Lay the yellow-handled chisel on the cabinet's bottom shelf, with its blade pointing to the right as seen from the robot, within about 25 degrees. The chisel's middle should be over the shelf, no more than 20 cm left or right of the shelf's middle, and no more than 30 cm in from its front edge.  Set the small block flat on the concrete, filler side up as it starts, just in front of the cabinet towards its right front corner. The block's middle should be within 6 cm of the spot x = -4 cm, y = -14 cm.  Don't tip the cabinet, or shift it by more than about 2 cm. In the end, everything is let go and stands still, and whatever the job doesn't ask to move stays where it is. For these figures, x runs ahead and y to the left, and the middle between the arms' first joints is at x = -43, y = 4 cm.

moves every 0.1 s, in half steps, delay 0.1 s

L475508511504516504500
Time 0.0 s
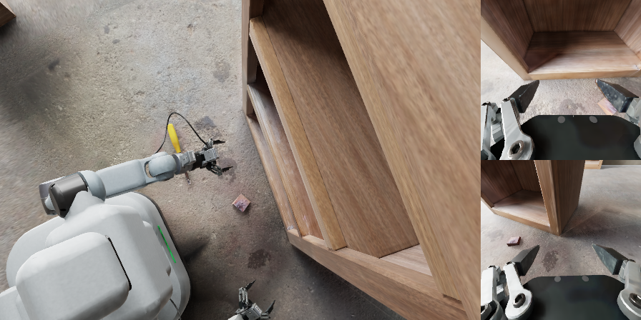C582 R522864180559557558570500429101e412775095 L488867307578557524529500404101e344810262

L447516522507530509500
L454514529507520509500
L457516523505520509494
L445518520507530509494
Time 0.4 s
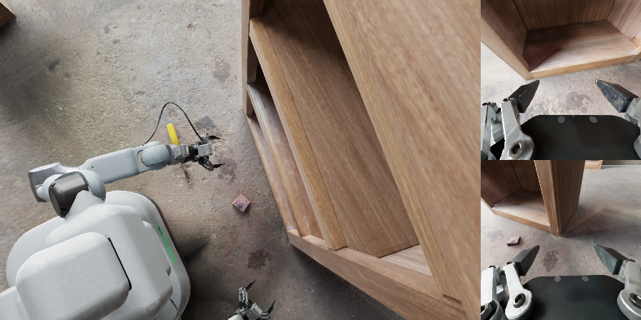C582 R522864180559557558570500429101e412775095 L481869310579560513513504401101e338804272

L454518529507520507500
L455520523505520509500e477458560
L445522522507530511500
L457516527507520509500
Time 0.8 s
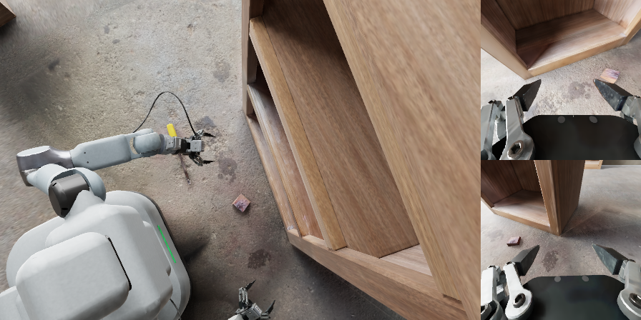C582 R522864180559557558570500429101e412775095 L472872314577564501494508401096e332796285

L457520523505520507495
L445522520507530509495
L454520529507520509500
L457520523505520509500
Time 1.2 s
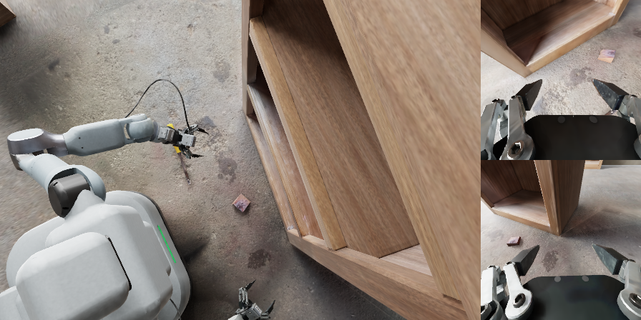C582 R522864180559557558570500429101e412775095 L463875318573568490476512404092e330787297

L443524522507530511500
L457520527507520509500
L457522525507520507494
L445526522507532509494
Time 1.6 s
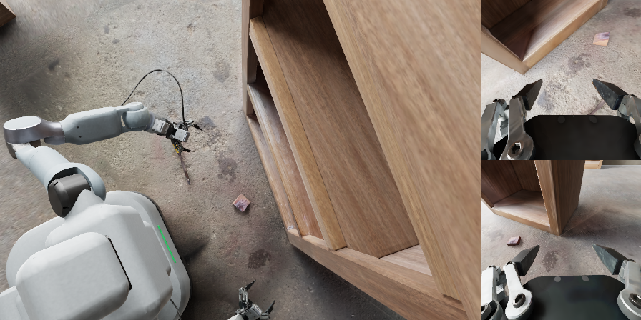C582 R522864180559557558570500429101e412775095 L454879322567572482459514410090e330780305

L457522523505520509500
L459522524505520509500
L445528520507530511500
L459520525507520507500
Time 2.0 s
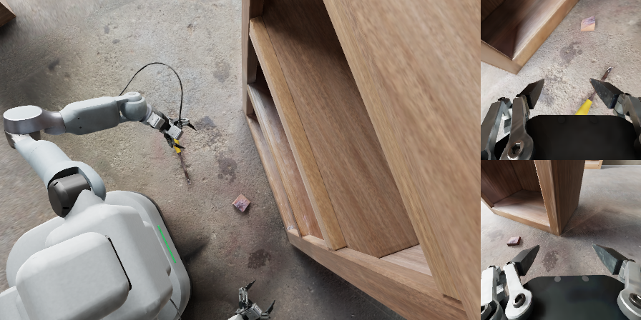C582 R522864180559557558570500429101e412775095 L445883325558577472442515420086e332775311

L459522522505520507495
L445532520507530511495
L461522524505520509500
L461524522505520507500
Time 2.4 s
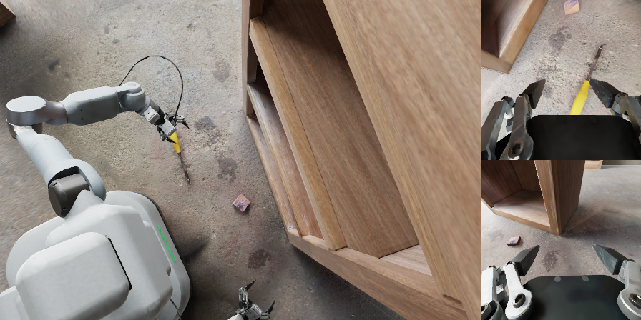C582 R522864180559557558570500429101e412775095 L436887330548581467428515432081e336772317

L447532522507530509500
L461524522505520509500
L469520521505516507494
L464522516505522507494
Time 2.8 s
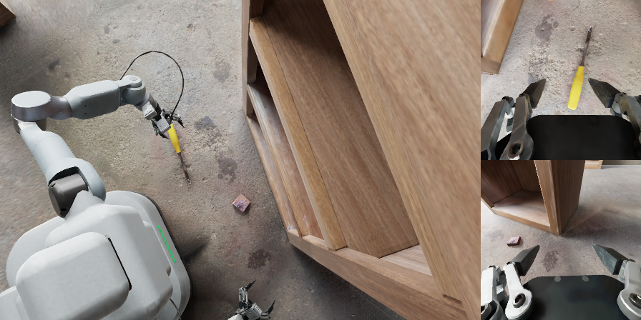C582 R522864180559557558570500429101e412775095 L428892333539584463417514446080e339772321

L462524518505520507500
L476516515504512504500
L481514510502510504500
L483512510504512504500
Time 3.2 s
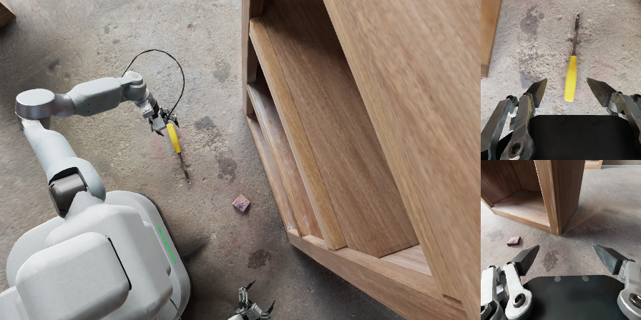C582 R522864180559557558570500429101e412775095 L422896336531587461411512457075e341773322

L483512508504510504500
L485510506502508502500
L487510507502506502500
L487510507502506504500
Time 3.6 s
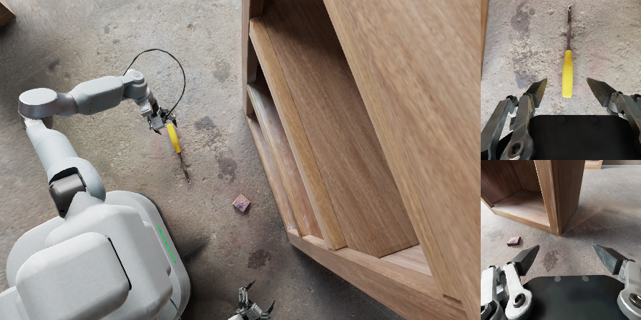C582 R522864180559557558570500429101e412775095 L419898337526588461408511463075e343774323

L488510503502508502500
L491508505502506502500
L494506501
hold
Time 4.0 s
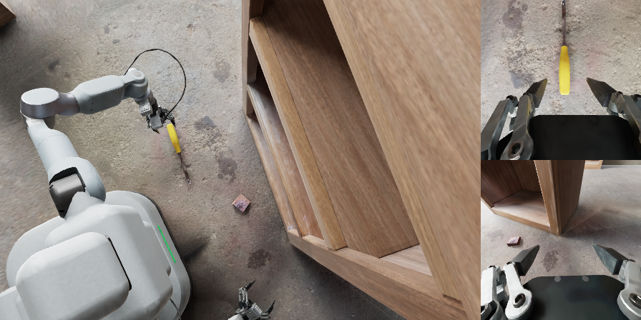C582 R522864180559557558570500429101e412775095 L417899339523589461406510467075e344774323

hold
hold
L508526485498502500493
L518550470498502500493
L520548468498500500495
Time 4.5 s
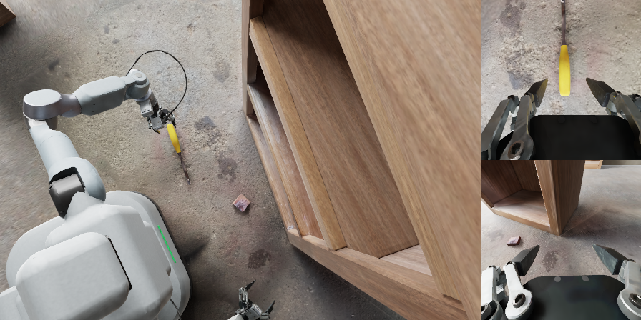C582 R522864180559557558570500429101e412775095 L418903337522589460406510468072e345777322

L517542478500500500495
L516546484
L514542481500500500493
L510534485500498500495
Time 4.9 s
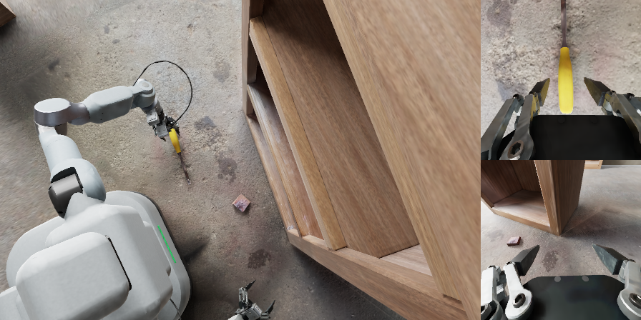C582 R522864180559557558570500429101e412775095 L421912331522589460405509469065e348786319

L509524493500498498493
L505522493500500500495e512506503
L502512498500500500460e509500507
L500502502500500500460
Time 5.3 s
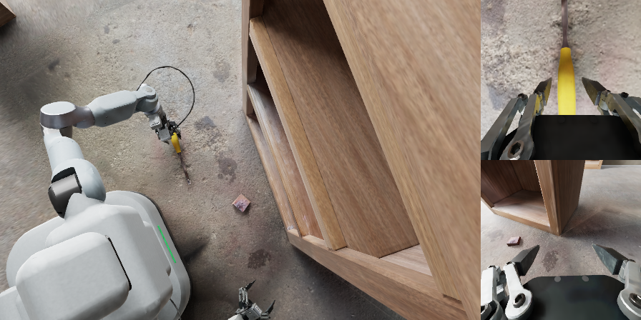C582 R522864180559557558570500429101e412775095 L422917329523589460406510468053e351789318

L500498504500500500460
L500498502500500500468
L500498502500500500468
L500498502500500500468
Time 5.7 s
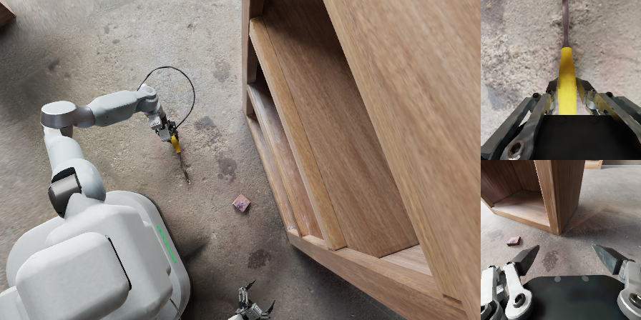C582 R522864180559557558570500429101e412775095 L422918329523589460406510468032e350788318

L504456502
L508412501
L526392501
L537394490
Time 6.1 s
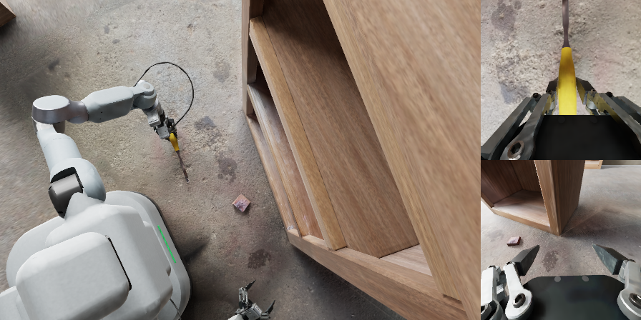C582 R522864180559557558570500429101e412775095 L423907330522589460406509467032e347782321

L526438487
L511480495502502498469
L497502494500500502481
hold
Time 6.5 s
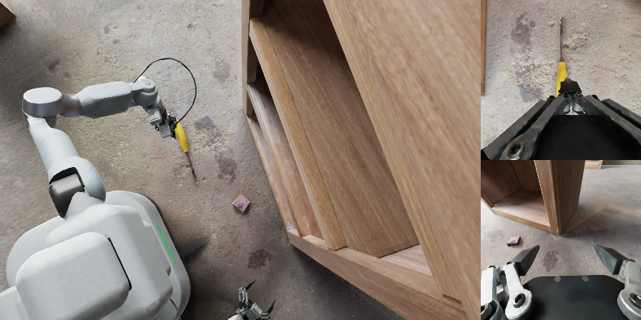C582 R522864180559557558570500429101e412775095 L427896329523589460406510468000e345774324

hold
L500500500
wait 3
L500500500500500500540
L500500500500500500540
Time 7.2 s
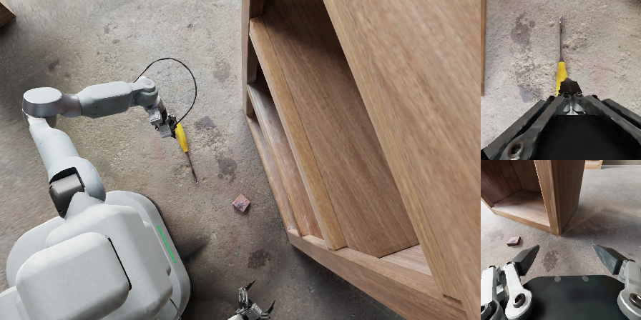C582 R522864180559557558570500429101e412775095 L427896329522589460406509468004e345774325

L500500500500500500540
L500500500500500500540
L500500500500500500533
L500500500500500500520
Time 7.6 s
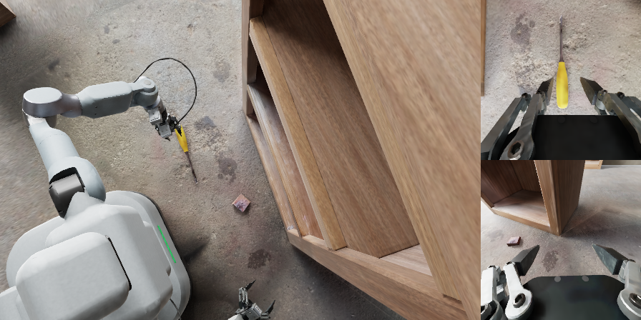C582 R522864180559557558570500429101e412775095 L427896329522589460406509468059e345774325

L500500500500500500507
hold
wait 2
L504524519500502500500
L506546537500504500500
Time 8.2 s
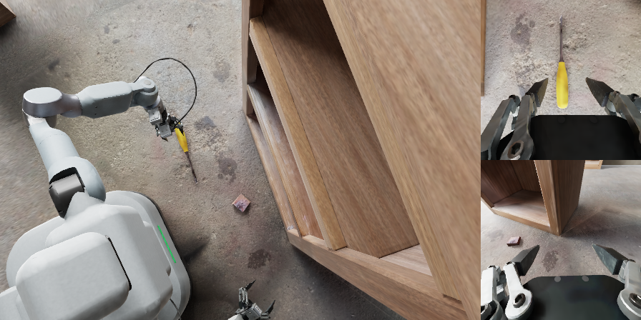C582 R522864180559557558570500429101e412775095 L427897329522589460405509469072e346776324

L507558547500504500500
L511562525502502500493
L514566500502500500493
L509540489498500500494
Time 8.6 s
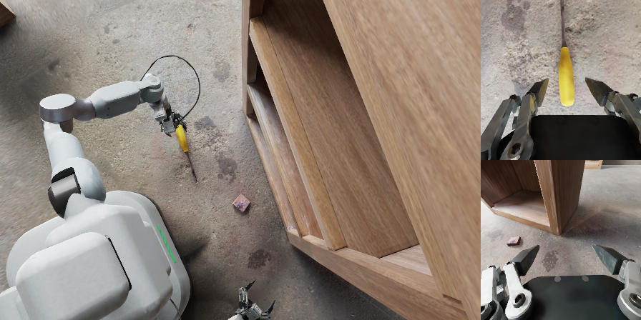C582 R522864180559557558570500429101e412775095 L429908335521589460405510472069e353786322

L507528493498500500494
L509530495
L508532483500500500493
L505526489500500500495e512506501
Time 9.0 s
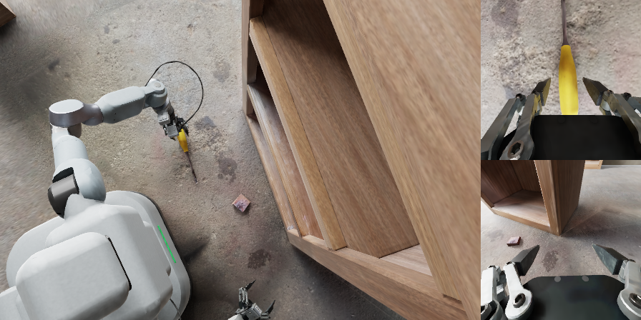C582 R522864180559557558570500429101e412775095 L431916332521589459404509472061e357792320

L504512498500500500460e507498505
L498504502502500500460
L500498504502500500460
L500498504500500500467
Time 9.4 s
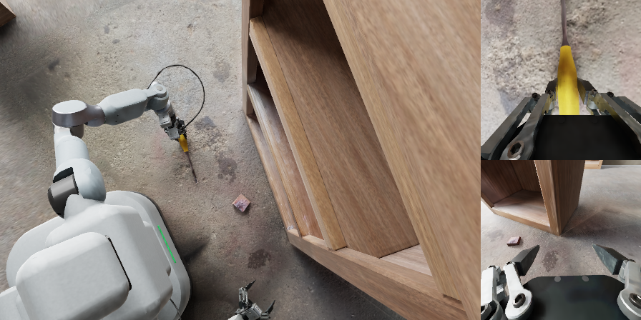C582 R522864180559557558570500429101e412775095 L431918331521589459405510472034e358793320

L500498504500500500466
L502498502500500500466
L506454501
L508412501
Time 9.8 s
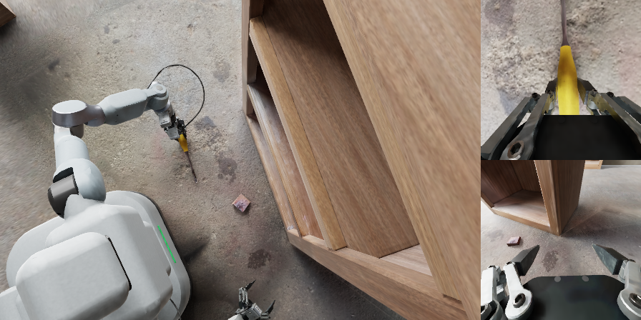C582 R522864180559557558570500429101e412775095 L431917331521589459405509471034e357791320

L524392503
L535396492
L525438489
L508478497
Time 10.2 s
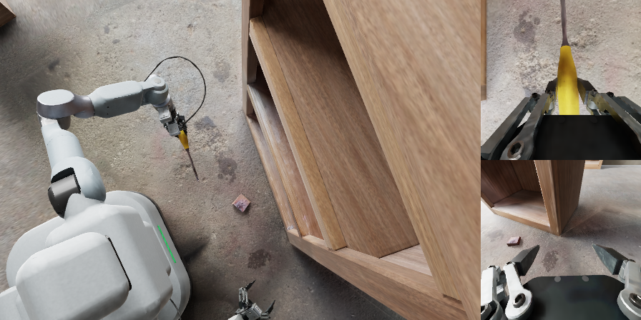C582 R522864180559557558570500429101e412775095 L435898331521589459405509471034e352781325

L496502496
hold
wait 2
L529496493500498496490
L559490491503498490490
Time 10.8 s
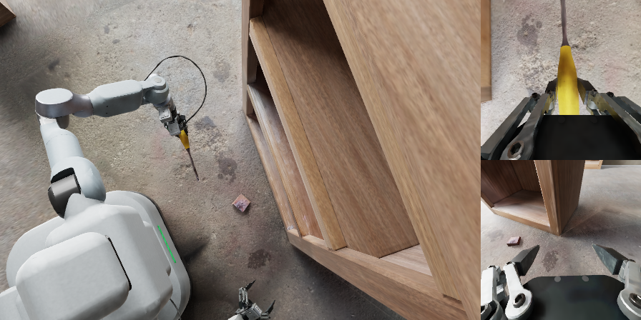C582 R522864180559557558570500429101e412775095 L436897331521589459405510471034e352780325

L578486487503498488490
L549490492503498492490
L550490490503500492490
L559492491503498492490
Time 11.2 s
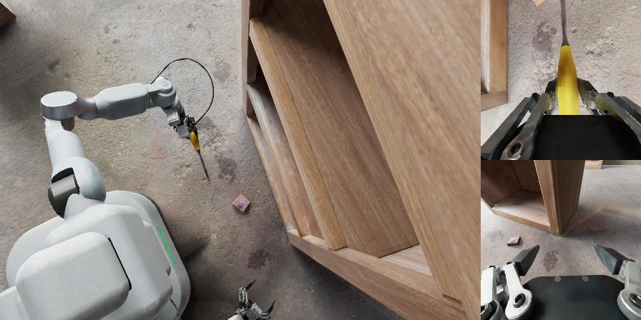C582 R522864180559557558570500429101e412775095 L448895329527588462406516470034e354784324

L578486485501498490490
L549490492501498494490
L549492492503498492490
L561494491503498492490
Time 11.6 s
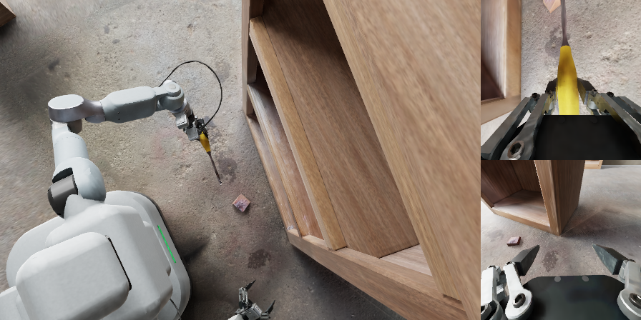C582 R522864180559557558570500429101e412775095 L459893327532587463407521469034e358789323

L576488483503498490490
L549492494503498492490
L549492492501500492490
L562494489503498492490
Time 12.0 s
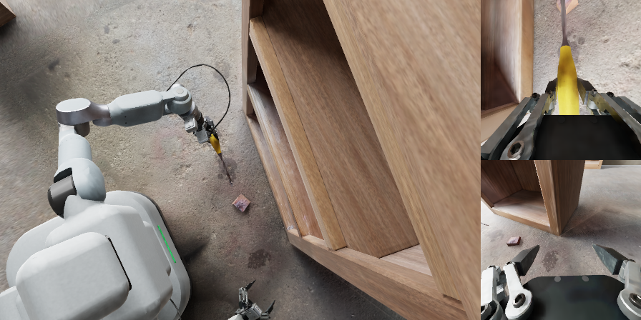C582 R522864180559557558570500429101e412775095 L471892325537586465409527468034e363793322

L576490485503496490490
L548494489503498492490
L549494492503498492490
L561496493503498492490
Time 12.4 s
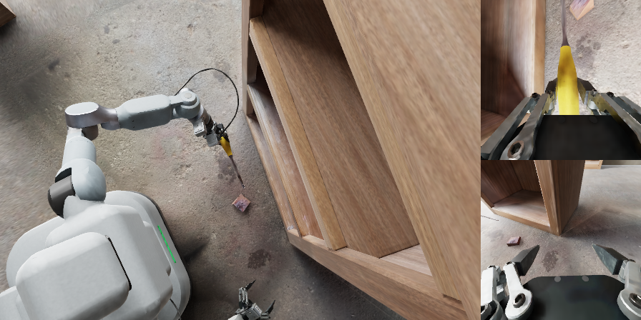C582 R522864180559557558570500429101e412775095 L482891323542585468411532468034e368798320

L578492485503498490490
L549496496503498494490
L547498493501498494490
L561500495503498492490
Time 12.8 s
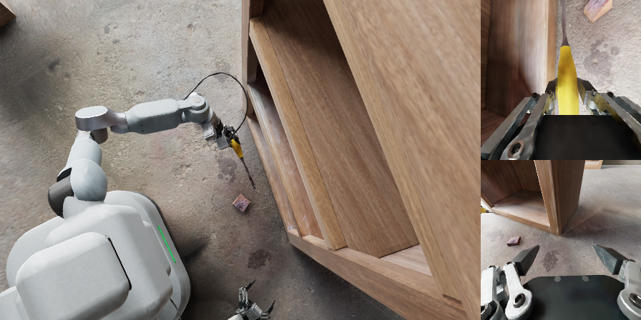C582 R522864180559557558570500429101e412775095 L494890321547583470413537467034e375802318

L576498485503498488490
L549498494503498492490
L545502495502498496490
L561504497503496494490
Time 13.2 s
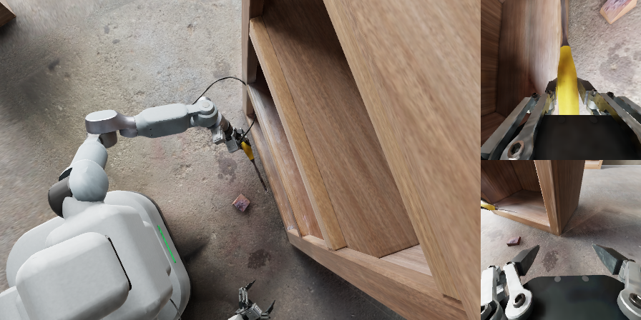C582 R522864180559557558570500429101e412775095 L505890319551581472416542467034e382805316

L578500487503498490490
L547502495503498494490
L547506497
L561514499
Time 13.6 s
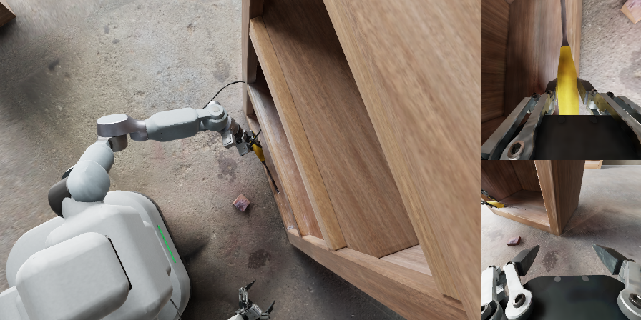C582 R522864180559557558570500429101e412775095 L517891317555579474418546467034e390808313

L576510491
L546506499
L536512504
L538520506
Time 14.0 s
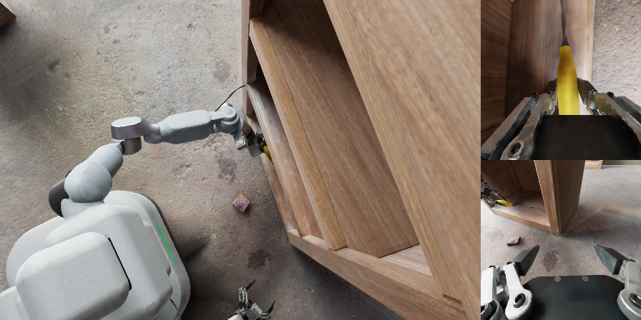C582 R522864180559557558570500429101e412775095 L528893316555579474418546467034e402809311

L540516499
L532514504
L522510504
L518508504
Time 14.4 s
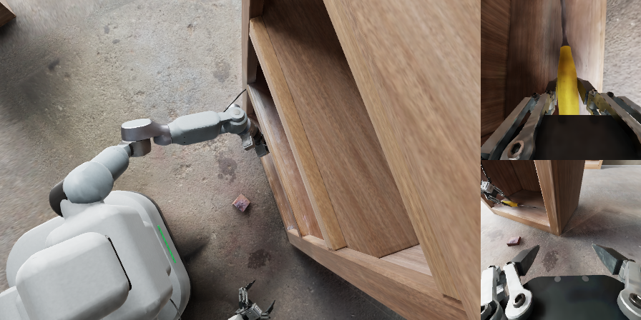C582 R522864180559557558570500429101e412775095 L535896316555579474418546466034e409809309

L514510504
L514510504
L512510503
L514508504
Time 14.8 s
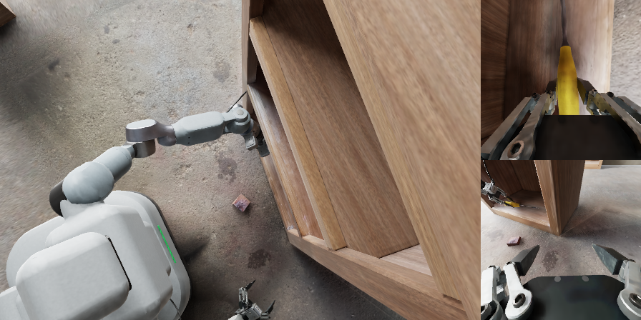C582 R522864180559557558570500429101e412775095 L537898316555579474418546466034e413809309

L514508504
L510506501
L504502502
hold
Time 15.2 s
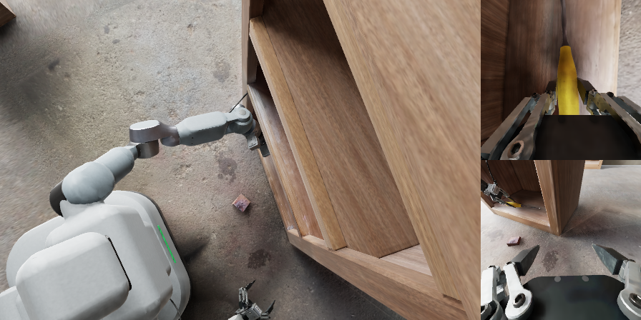C582 R522864180559557558570500429101e412775095 L539900317555579474418546466034e416808308

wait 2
L502498500500500500514
L502498500500500500512
L502500500500500500510
hold
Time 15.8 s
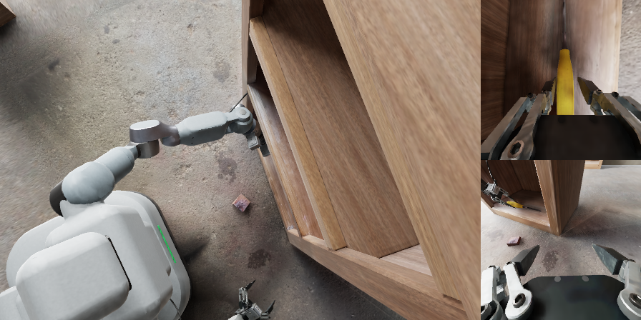C582 R522864180559557558570500429101e412775095 L540899317555579474418546466043e416808308

hold
hold
hold
L470466503500500500513
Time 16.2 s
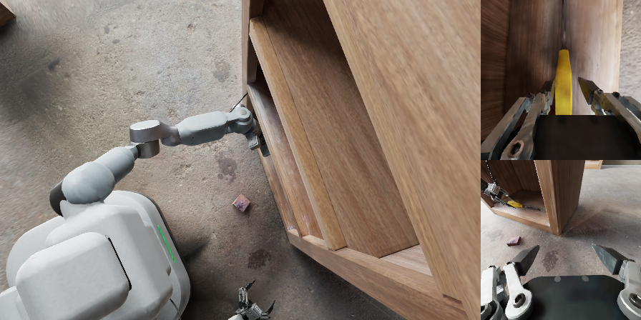C582 R522864180559557558570500429101e412775095 L540899317555579474418546466044e415808309

L439430507500500500513
L427410508502500498519
L429406490500502496512
L427410471500502496517
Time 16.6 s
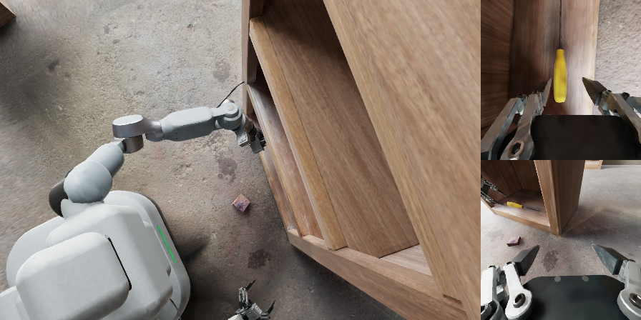C582 R522864180559557558570500429101e412775095 L527887318555580475418545466062e400808313

L423414473500502498511
L456446479500502498507
L489478495
L500496496
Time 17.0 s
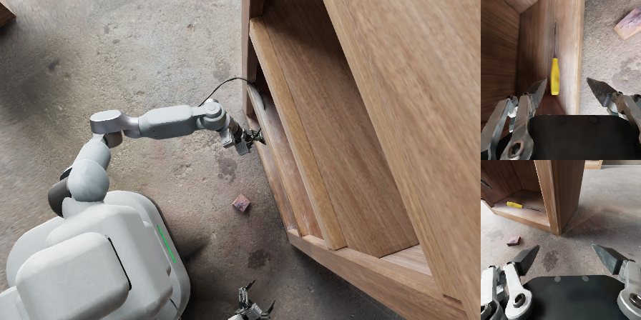C582 R522864180559557558570500429101e412775095 L515875314555579475418546466076e385805316

hold
hold
R489510527498498502500
R478518552
R470518571498498504500
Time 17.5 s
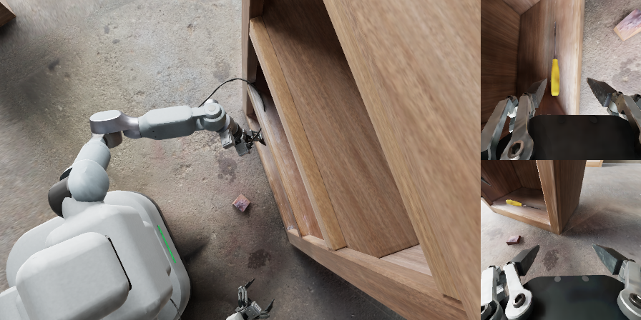C582 R521866183558558557571499429101e412776095 L515875314555579475418546466076e385806316

R480510548
R482508548500496502500
R480518556
R472522569498498504500
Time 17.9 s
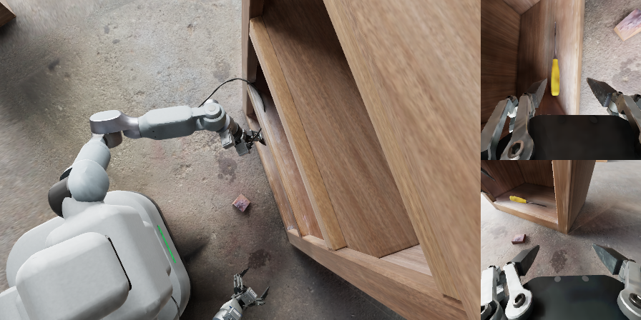C582 R516870193556561556572499430101e413782098 L515875314555579475418546466076e385806316

R481512546
R482510548500496502500
R478522556498496502500
R472526567498498504500
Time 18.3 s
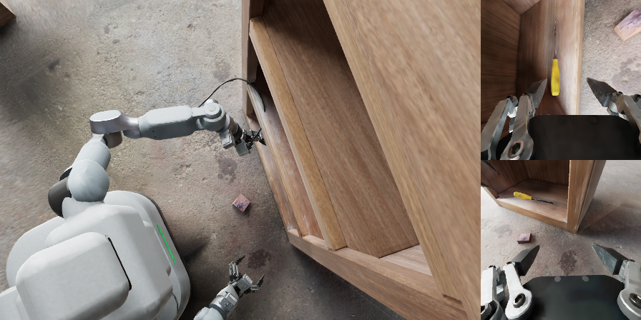C582 R512873204554563556573499432101e413788102 L515875314555579475418546466076e385806316

R481518542
R483516542498498502500
R480526550496498504500
R472530565497496506500
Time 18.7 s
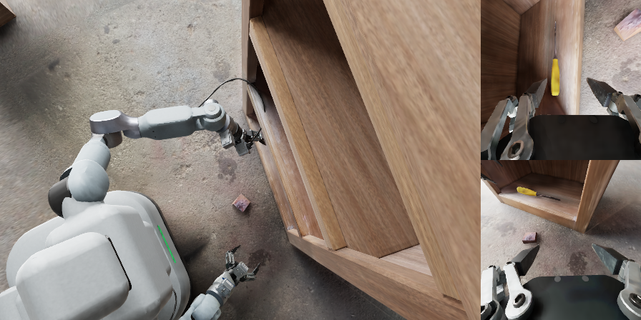C582 R507878214552565555574499432101e414794107 L515875314555579475418546466076e385806316

R483520542
R483522540498498502500
R478530550496498502500
R470534565498498504500
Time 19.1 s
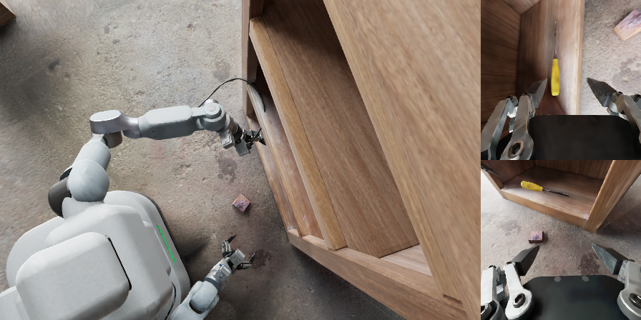C582 R503883223550567555575499434101e414800113 L515875314555579475418546466076e385806316

R481522540
R484524538498498504500
R480534548496498504500
R473538563496496504500
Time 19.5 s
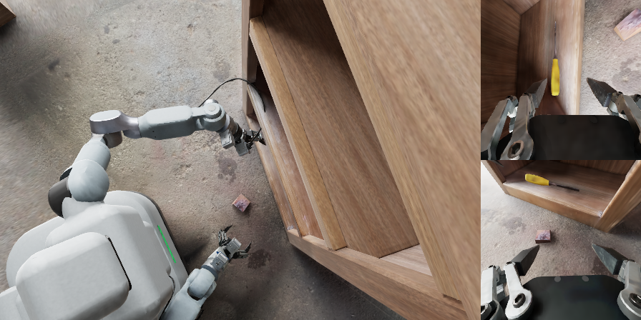C582 R499888233547570554576499435101e415806120 L515875314555579475418546466076e385806316

R482526538e524520519
R484526536498498502500e528520517
R484532538496498502500
R479532544498498504500
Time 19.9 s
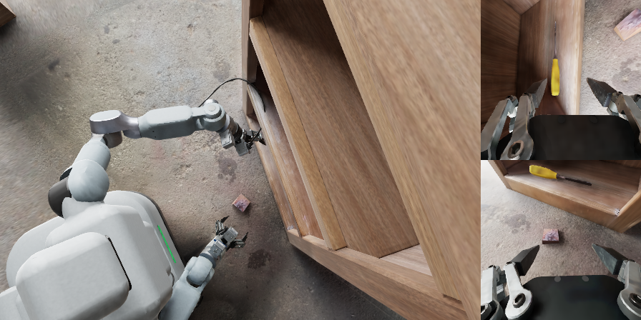C582 R495894242546572553577499436101e418811126 L515875314555579475418546466076e385806316

R486528535
R492518521498498502500e527512507
R492516517e532510502
R496514514
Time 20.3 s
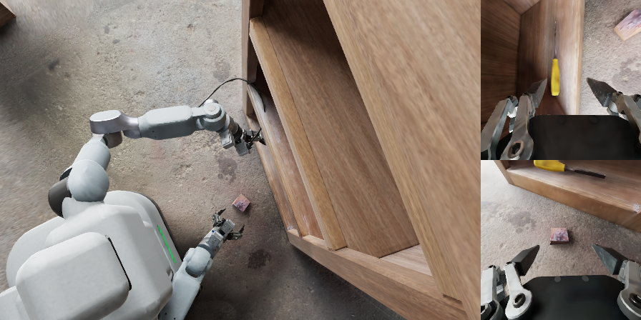C582 R492898248544573552577500436101e420814131 L515875314555579475418546466076e385806316

R490514515
R492512513498498502500
R496510514e526508503
R499508512e530506499
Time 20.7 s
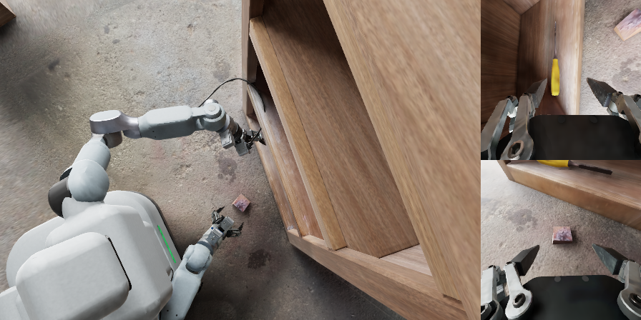C582 R491901251543574552578499437101e423816133 L515875314555579475418546466076e385806316

R497510510
R495510509
R497506508
R500502504e512502499
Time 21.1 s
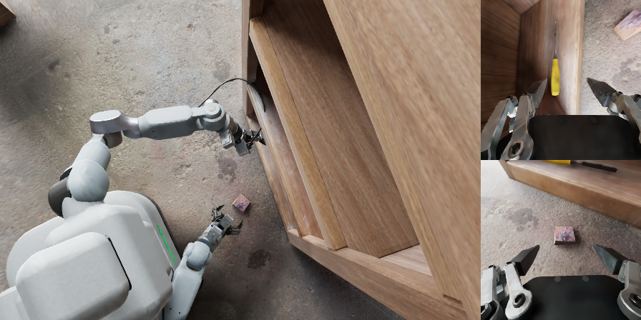C582 R490903252542574552578499437101e426816133 L515875314555579475418546466076e385806316

Re512502497
hold
hold
hold
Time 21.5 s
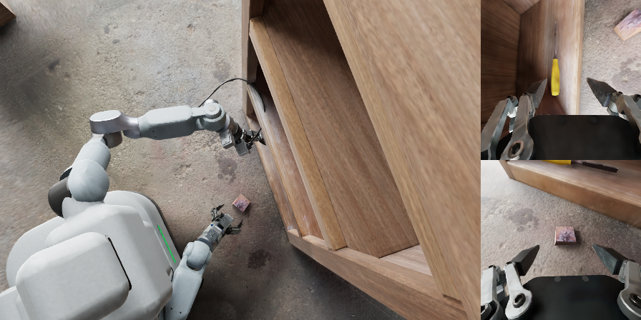C582 R490903253543574552578499437101e428817134 L515875314555579475418546466076e385806316

hold
R513522514500498502500
R525546527
R525542525500498500500
R516540522498498500494e542512523
R515540524498498500494e545512525
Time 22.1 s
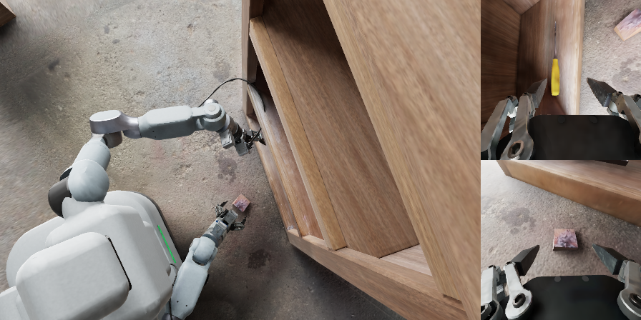C582 R494910257541574553579500438101e432820139 L515875314555579475418546466076e385806316

R520534522498498500493
R514530516
R508522515500498500494
R507520513
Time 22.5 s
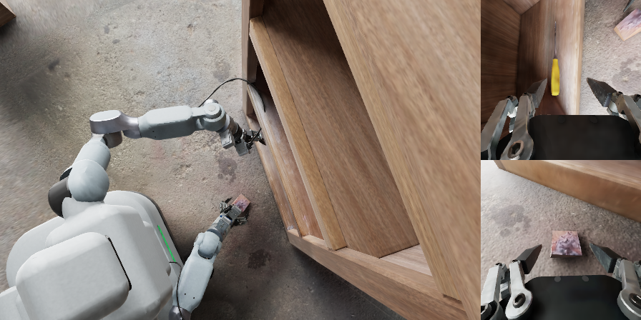C582 R498916261541574553579499439093e438822143 L515875314555579475418546466076e385806316

R503512506500500500460e522502504
R500504502500500500460e516500498
R500500500500500500460
R500500500500500500460
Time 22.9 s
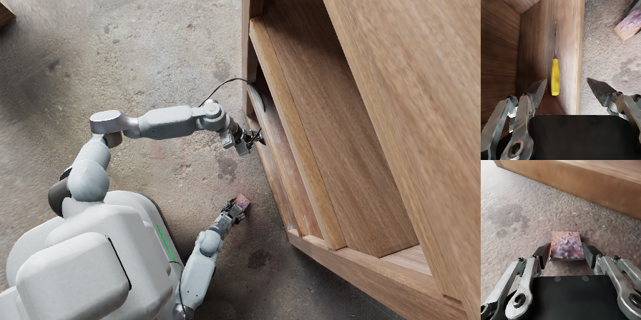C582 R498918262541574553579499439060e441822145 L515875314555579475418546466076e385806316

R500500500500500500460
R500500500500500500460
R500500500500500500460
R502472496
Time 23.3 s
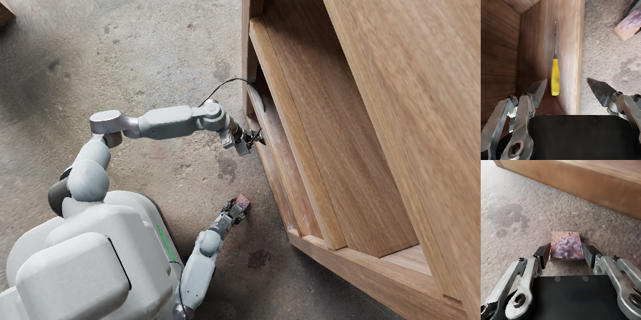C582 R498918262541574553579499439059e441822144 L515875314555579475418546466076e385806316

R505446493
R514432485
R516434480
R512460485e518490470
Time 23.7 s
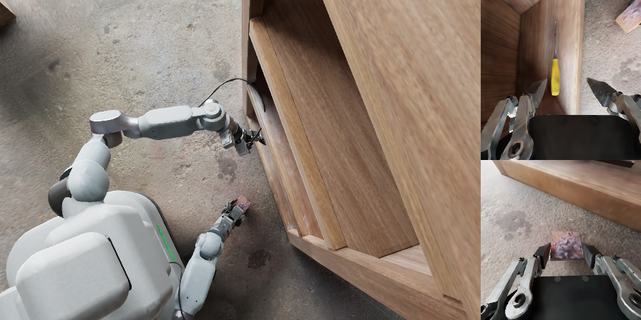C582 R500909260541575552580499439059e441821140 L515875314555579475418546466076e385806316

R504484498e515496488
R498496504
R500496502
R500496502
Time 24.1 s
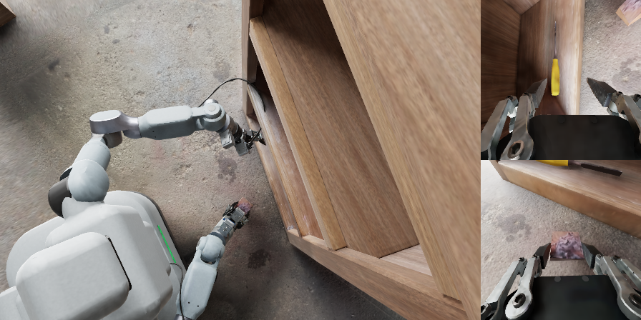C582 R501906258541575553579499439059e443819137 L515875314555579475418546466076e385806316

hold
hold
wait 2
R517498476
R532496449
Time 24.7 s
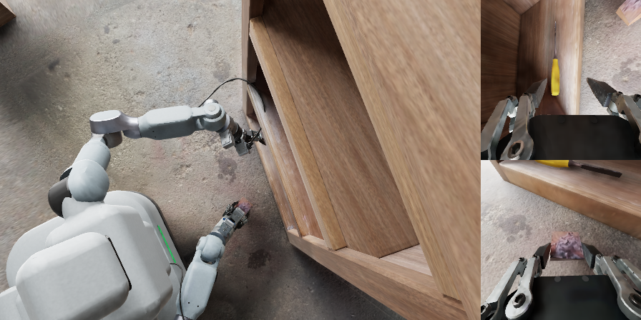C582 R501905258541574553580500439059e443819136 L515875314555579475418546466076e385806316

R544498433
R527498459
R527498461
R530500451
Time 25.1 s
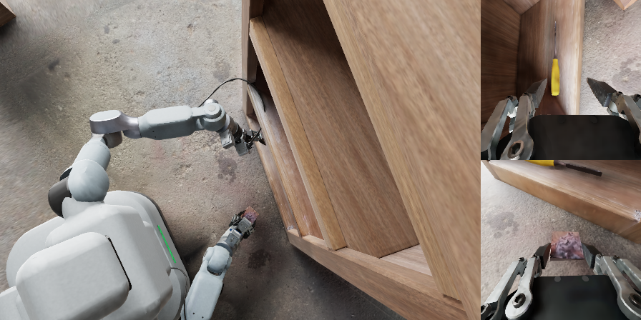C582 R507904248541574553580499439059e446816129 L515875314555579475418546466076e385806316

R544504433
R527502457
R525506459
R530512451e522478470
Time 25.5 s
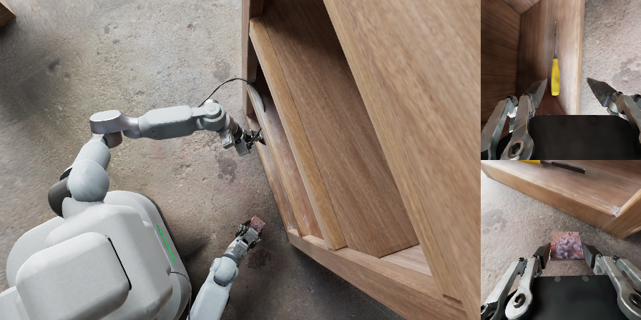C582 R514905238541574553580499439059e449812122 L515875314555579475418546466076e385806316

R542518432e524476467
R529514455
R522518468
R518526470
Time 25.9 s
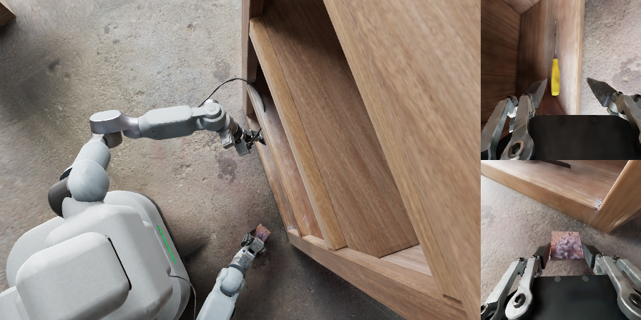C582 R520907229541574553580499440059e452808117 L515875314555579475418546466076e385806316

R524528463
R522522470
R516516480
R512516485
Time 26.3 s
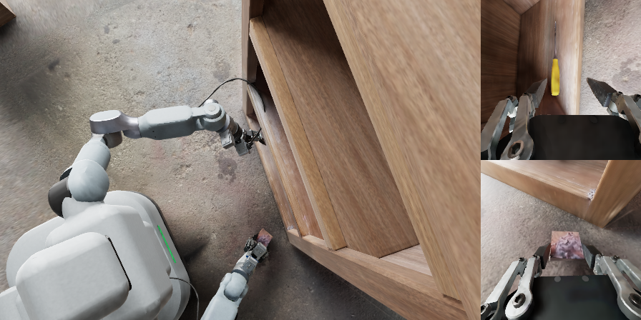C582 R523912224541574553580499440059e454807117 L515875314555579475418546466076e385806316

R507516491
R505516494
R502516498
R502516496
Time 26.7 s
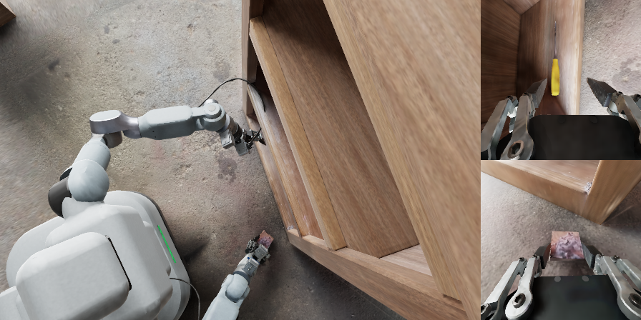C582 R524914222541574553579499439059e454808117 L515875314555579475418546466076e385806316

R503516494
R502512496
R502506500
hold
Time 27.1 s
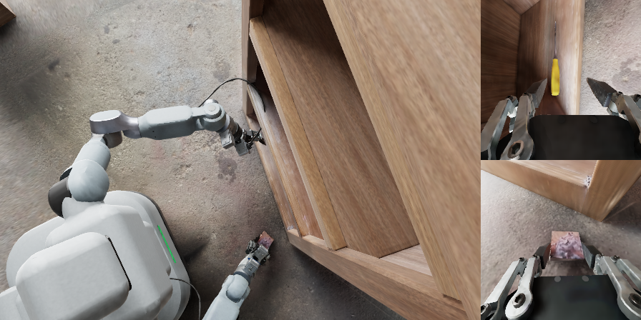C582 R524917221541574553579499439059e454808118 L515875314555579475418546466076e385806316

hold
hold
R500502500500500500528
R500502500500500500528
R500500500500500500525
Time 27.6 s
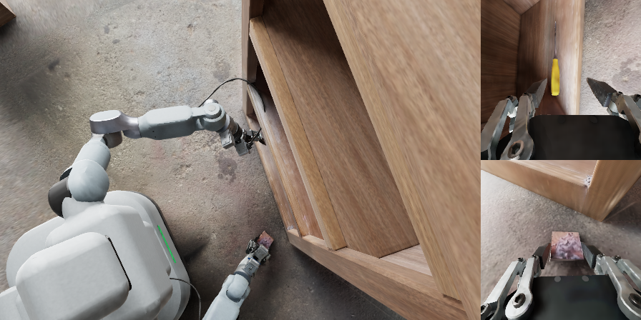C582 R524917221541574553579499439070e454808118 L515875314555579475418546466076e385806316

R500500500500500500508
hold
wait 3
R478466477500500500509
R457432455500500500509
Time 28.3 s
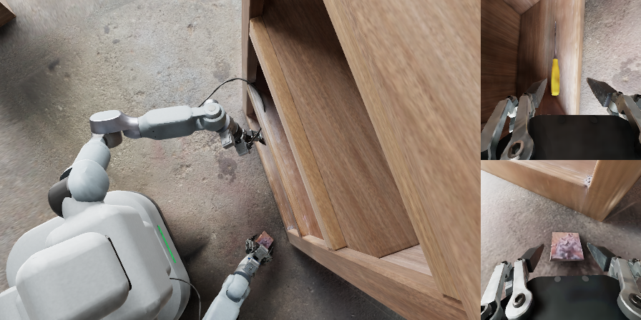C582 R524916221541574553579499439087e454807117 L515875314555579475418546466076e385806316

R440416447500500500513
R434410460502500500508
R458444481502498502505
R484480498
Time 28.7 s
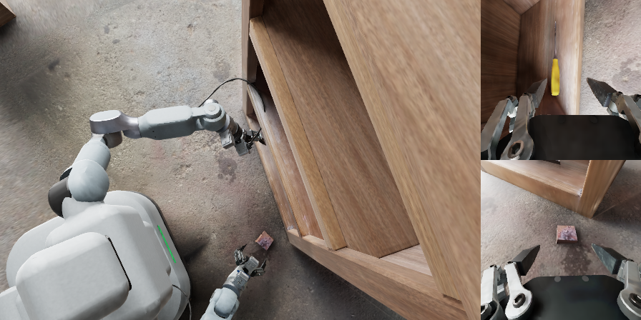C582 R513901211541575552579499439101e449796104 L515875314555579475418546466076e385806316

R502496500
hold
hold
hold
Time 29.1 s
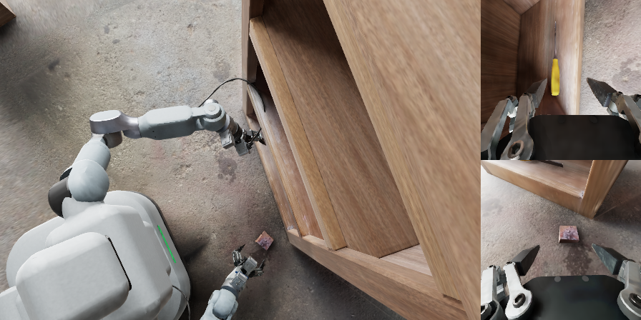C582 R513900211540574553580500440101e449795102 L515875314555579475418546466076e385806316

hold
hold
hold
hold
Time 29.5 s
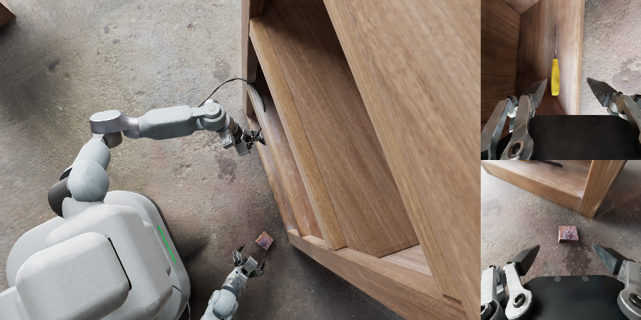C582 R513900211541575553580500440101e449795102 L515875314555579475418546466076e385806316

hold
hold
hold
hold
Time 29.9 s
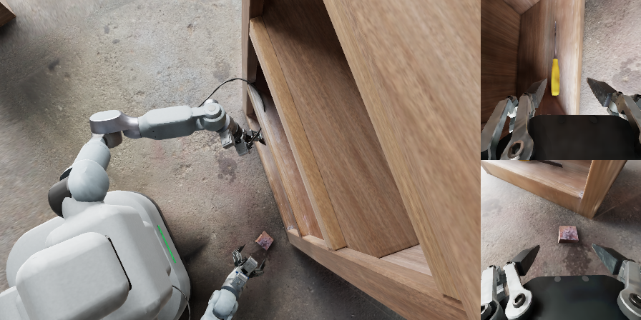C582 R513900211541575553580500440101e449795102 L515875314555579475418546466076e385806316

hold
hold
hold
hold
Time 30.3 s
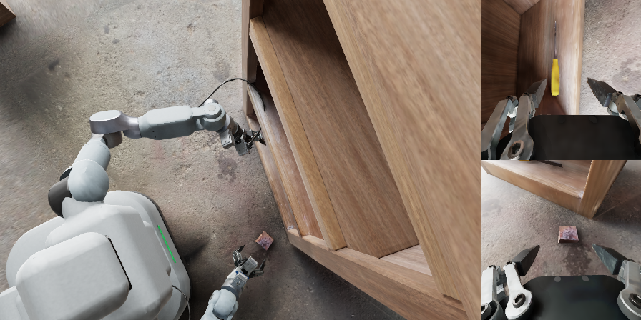C582 R513900211541575553580500440101e449795102 L515875314555579475418546466076e385806316

done
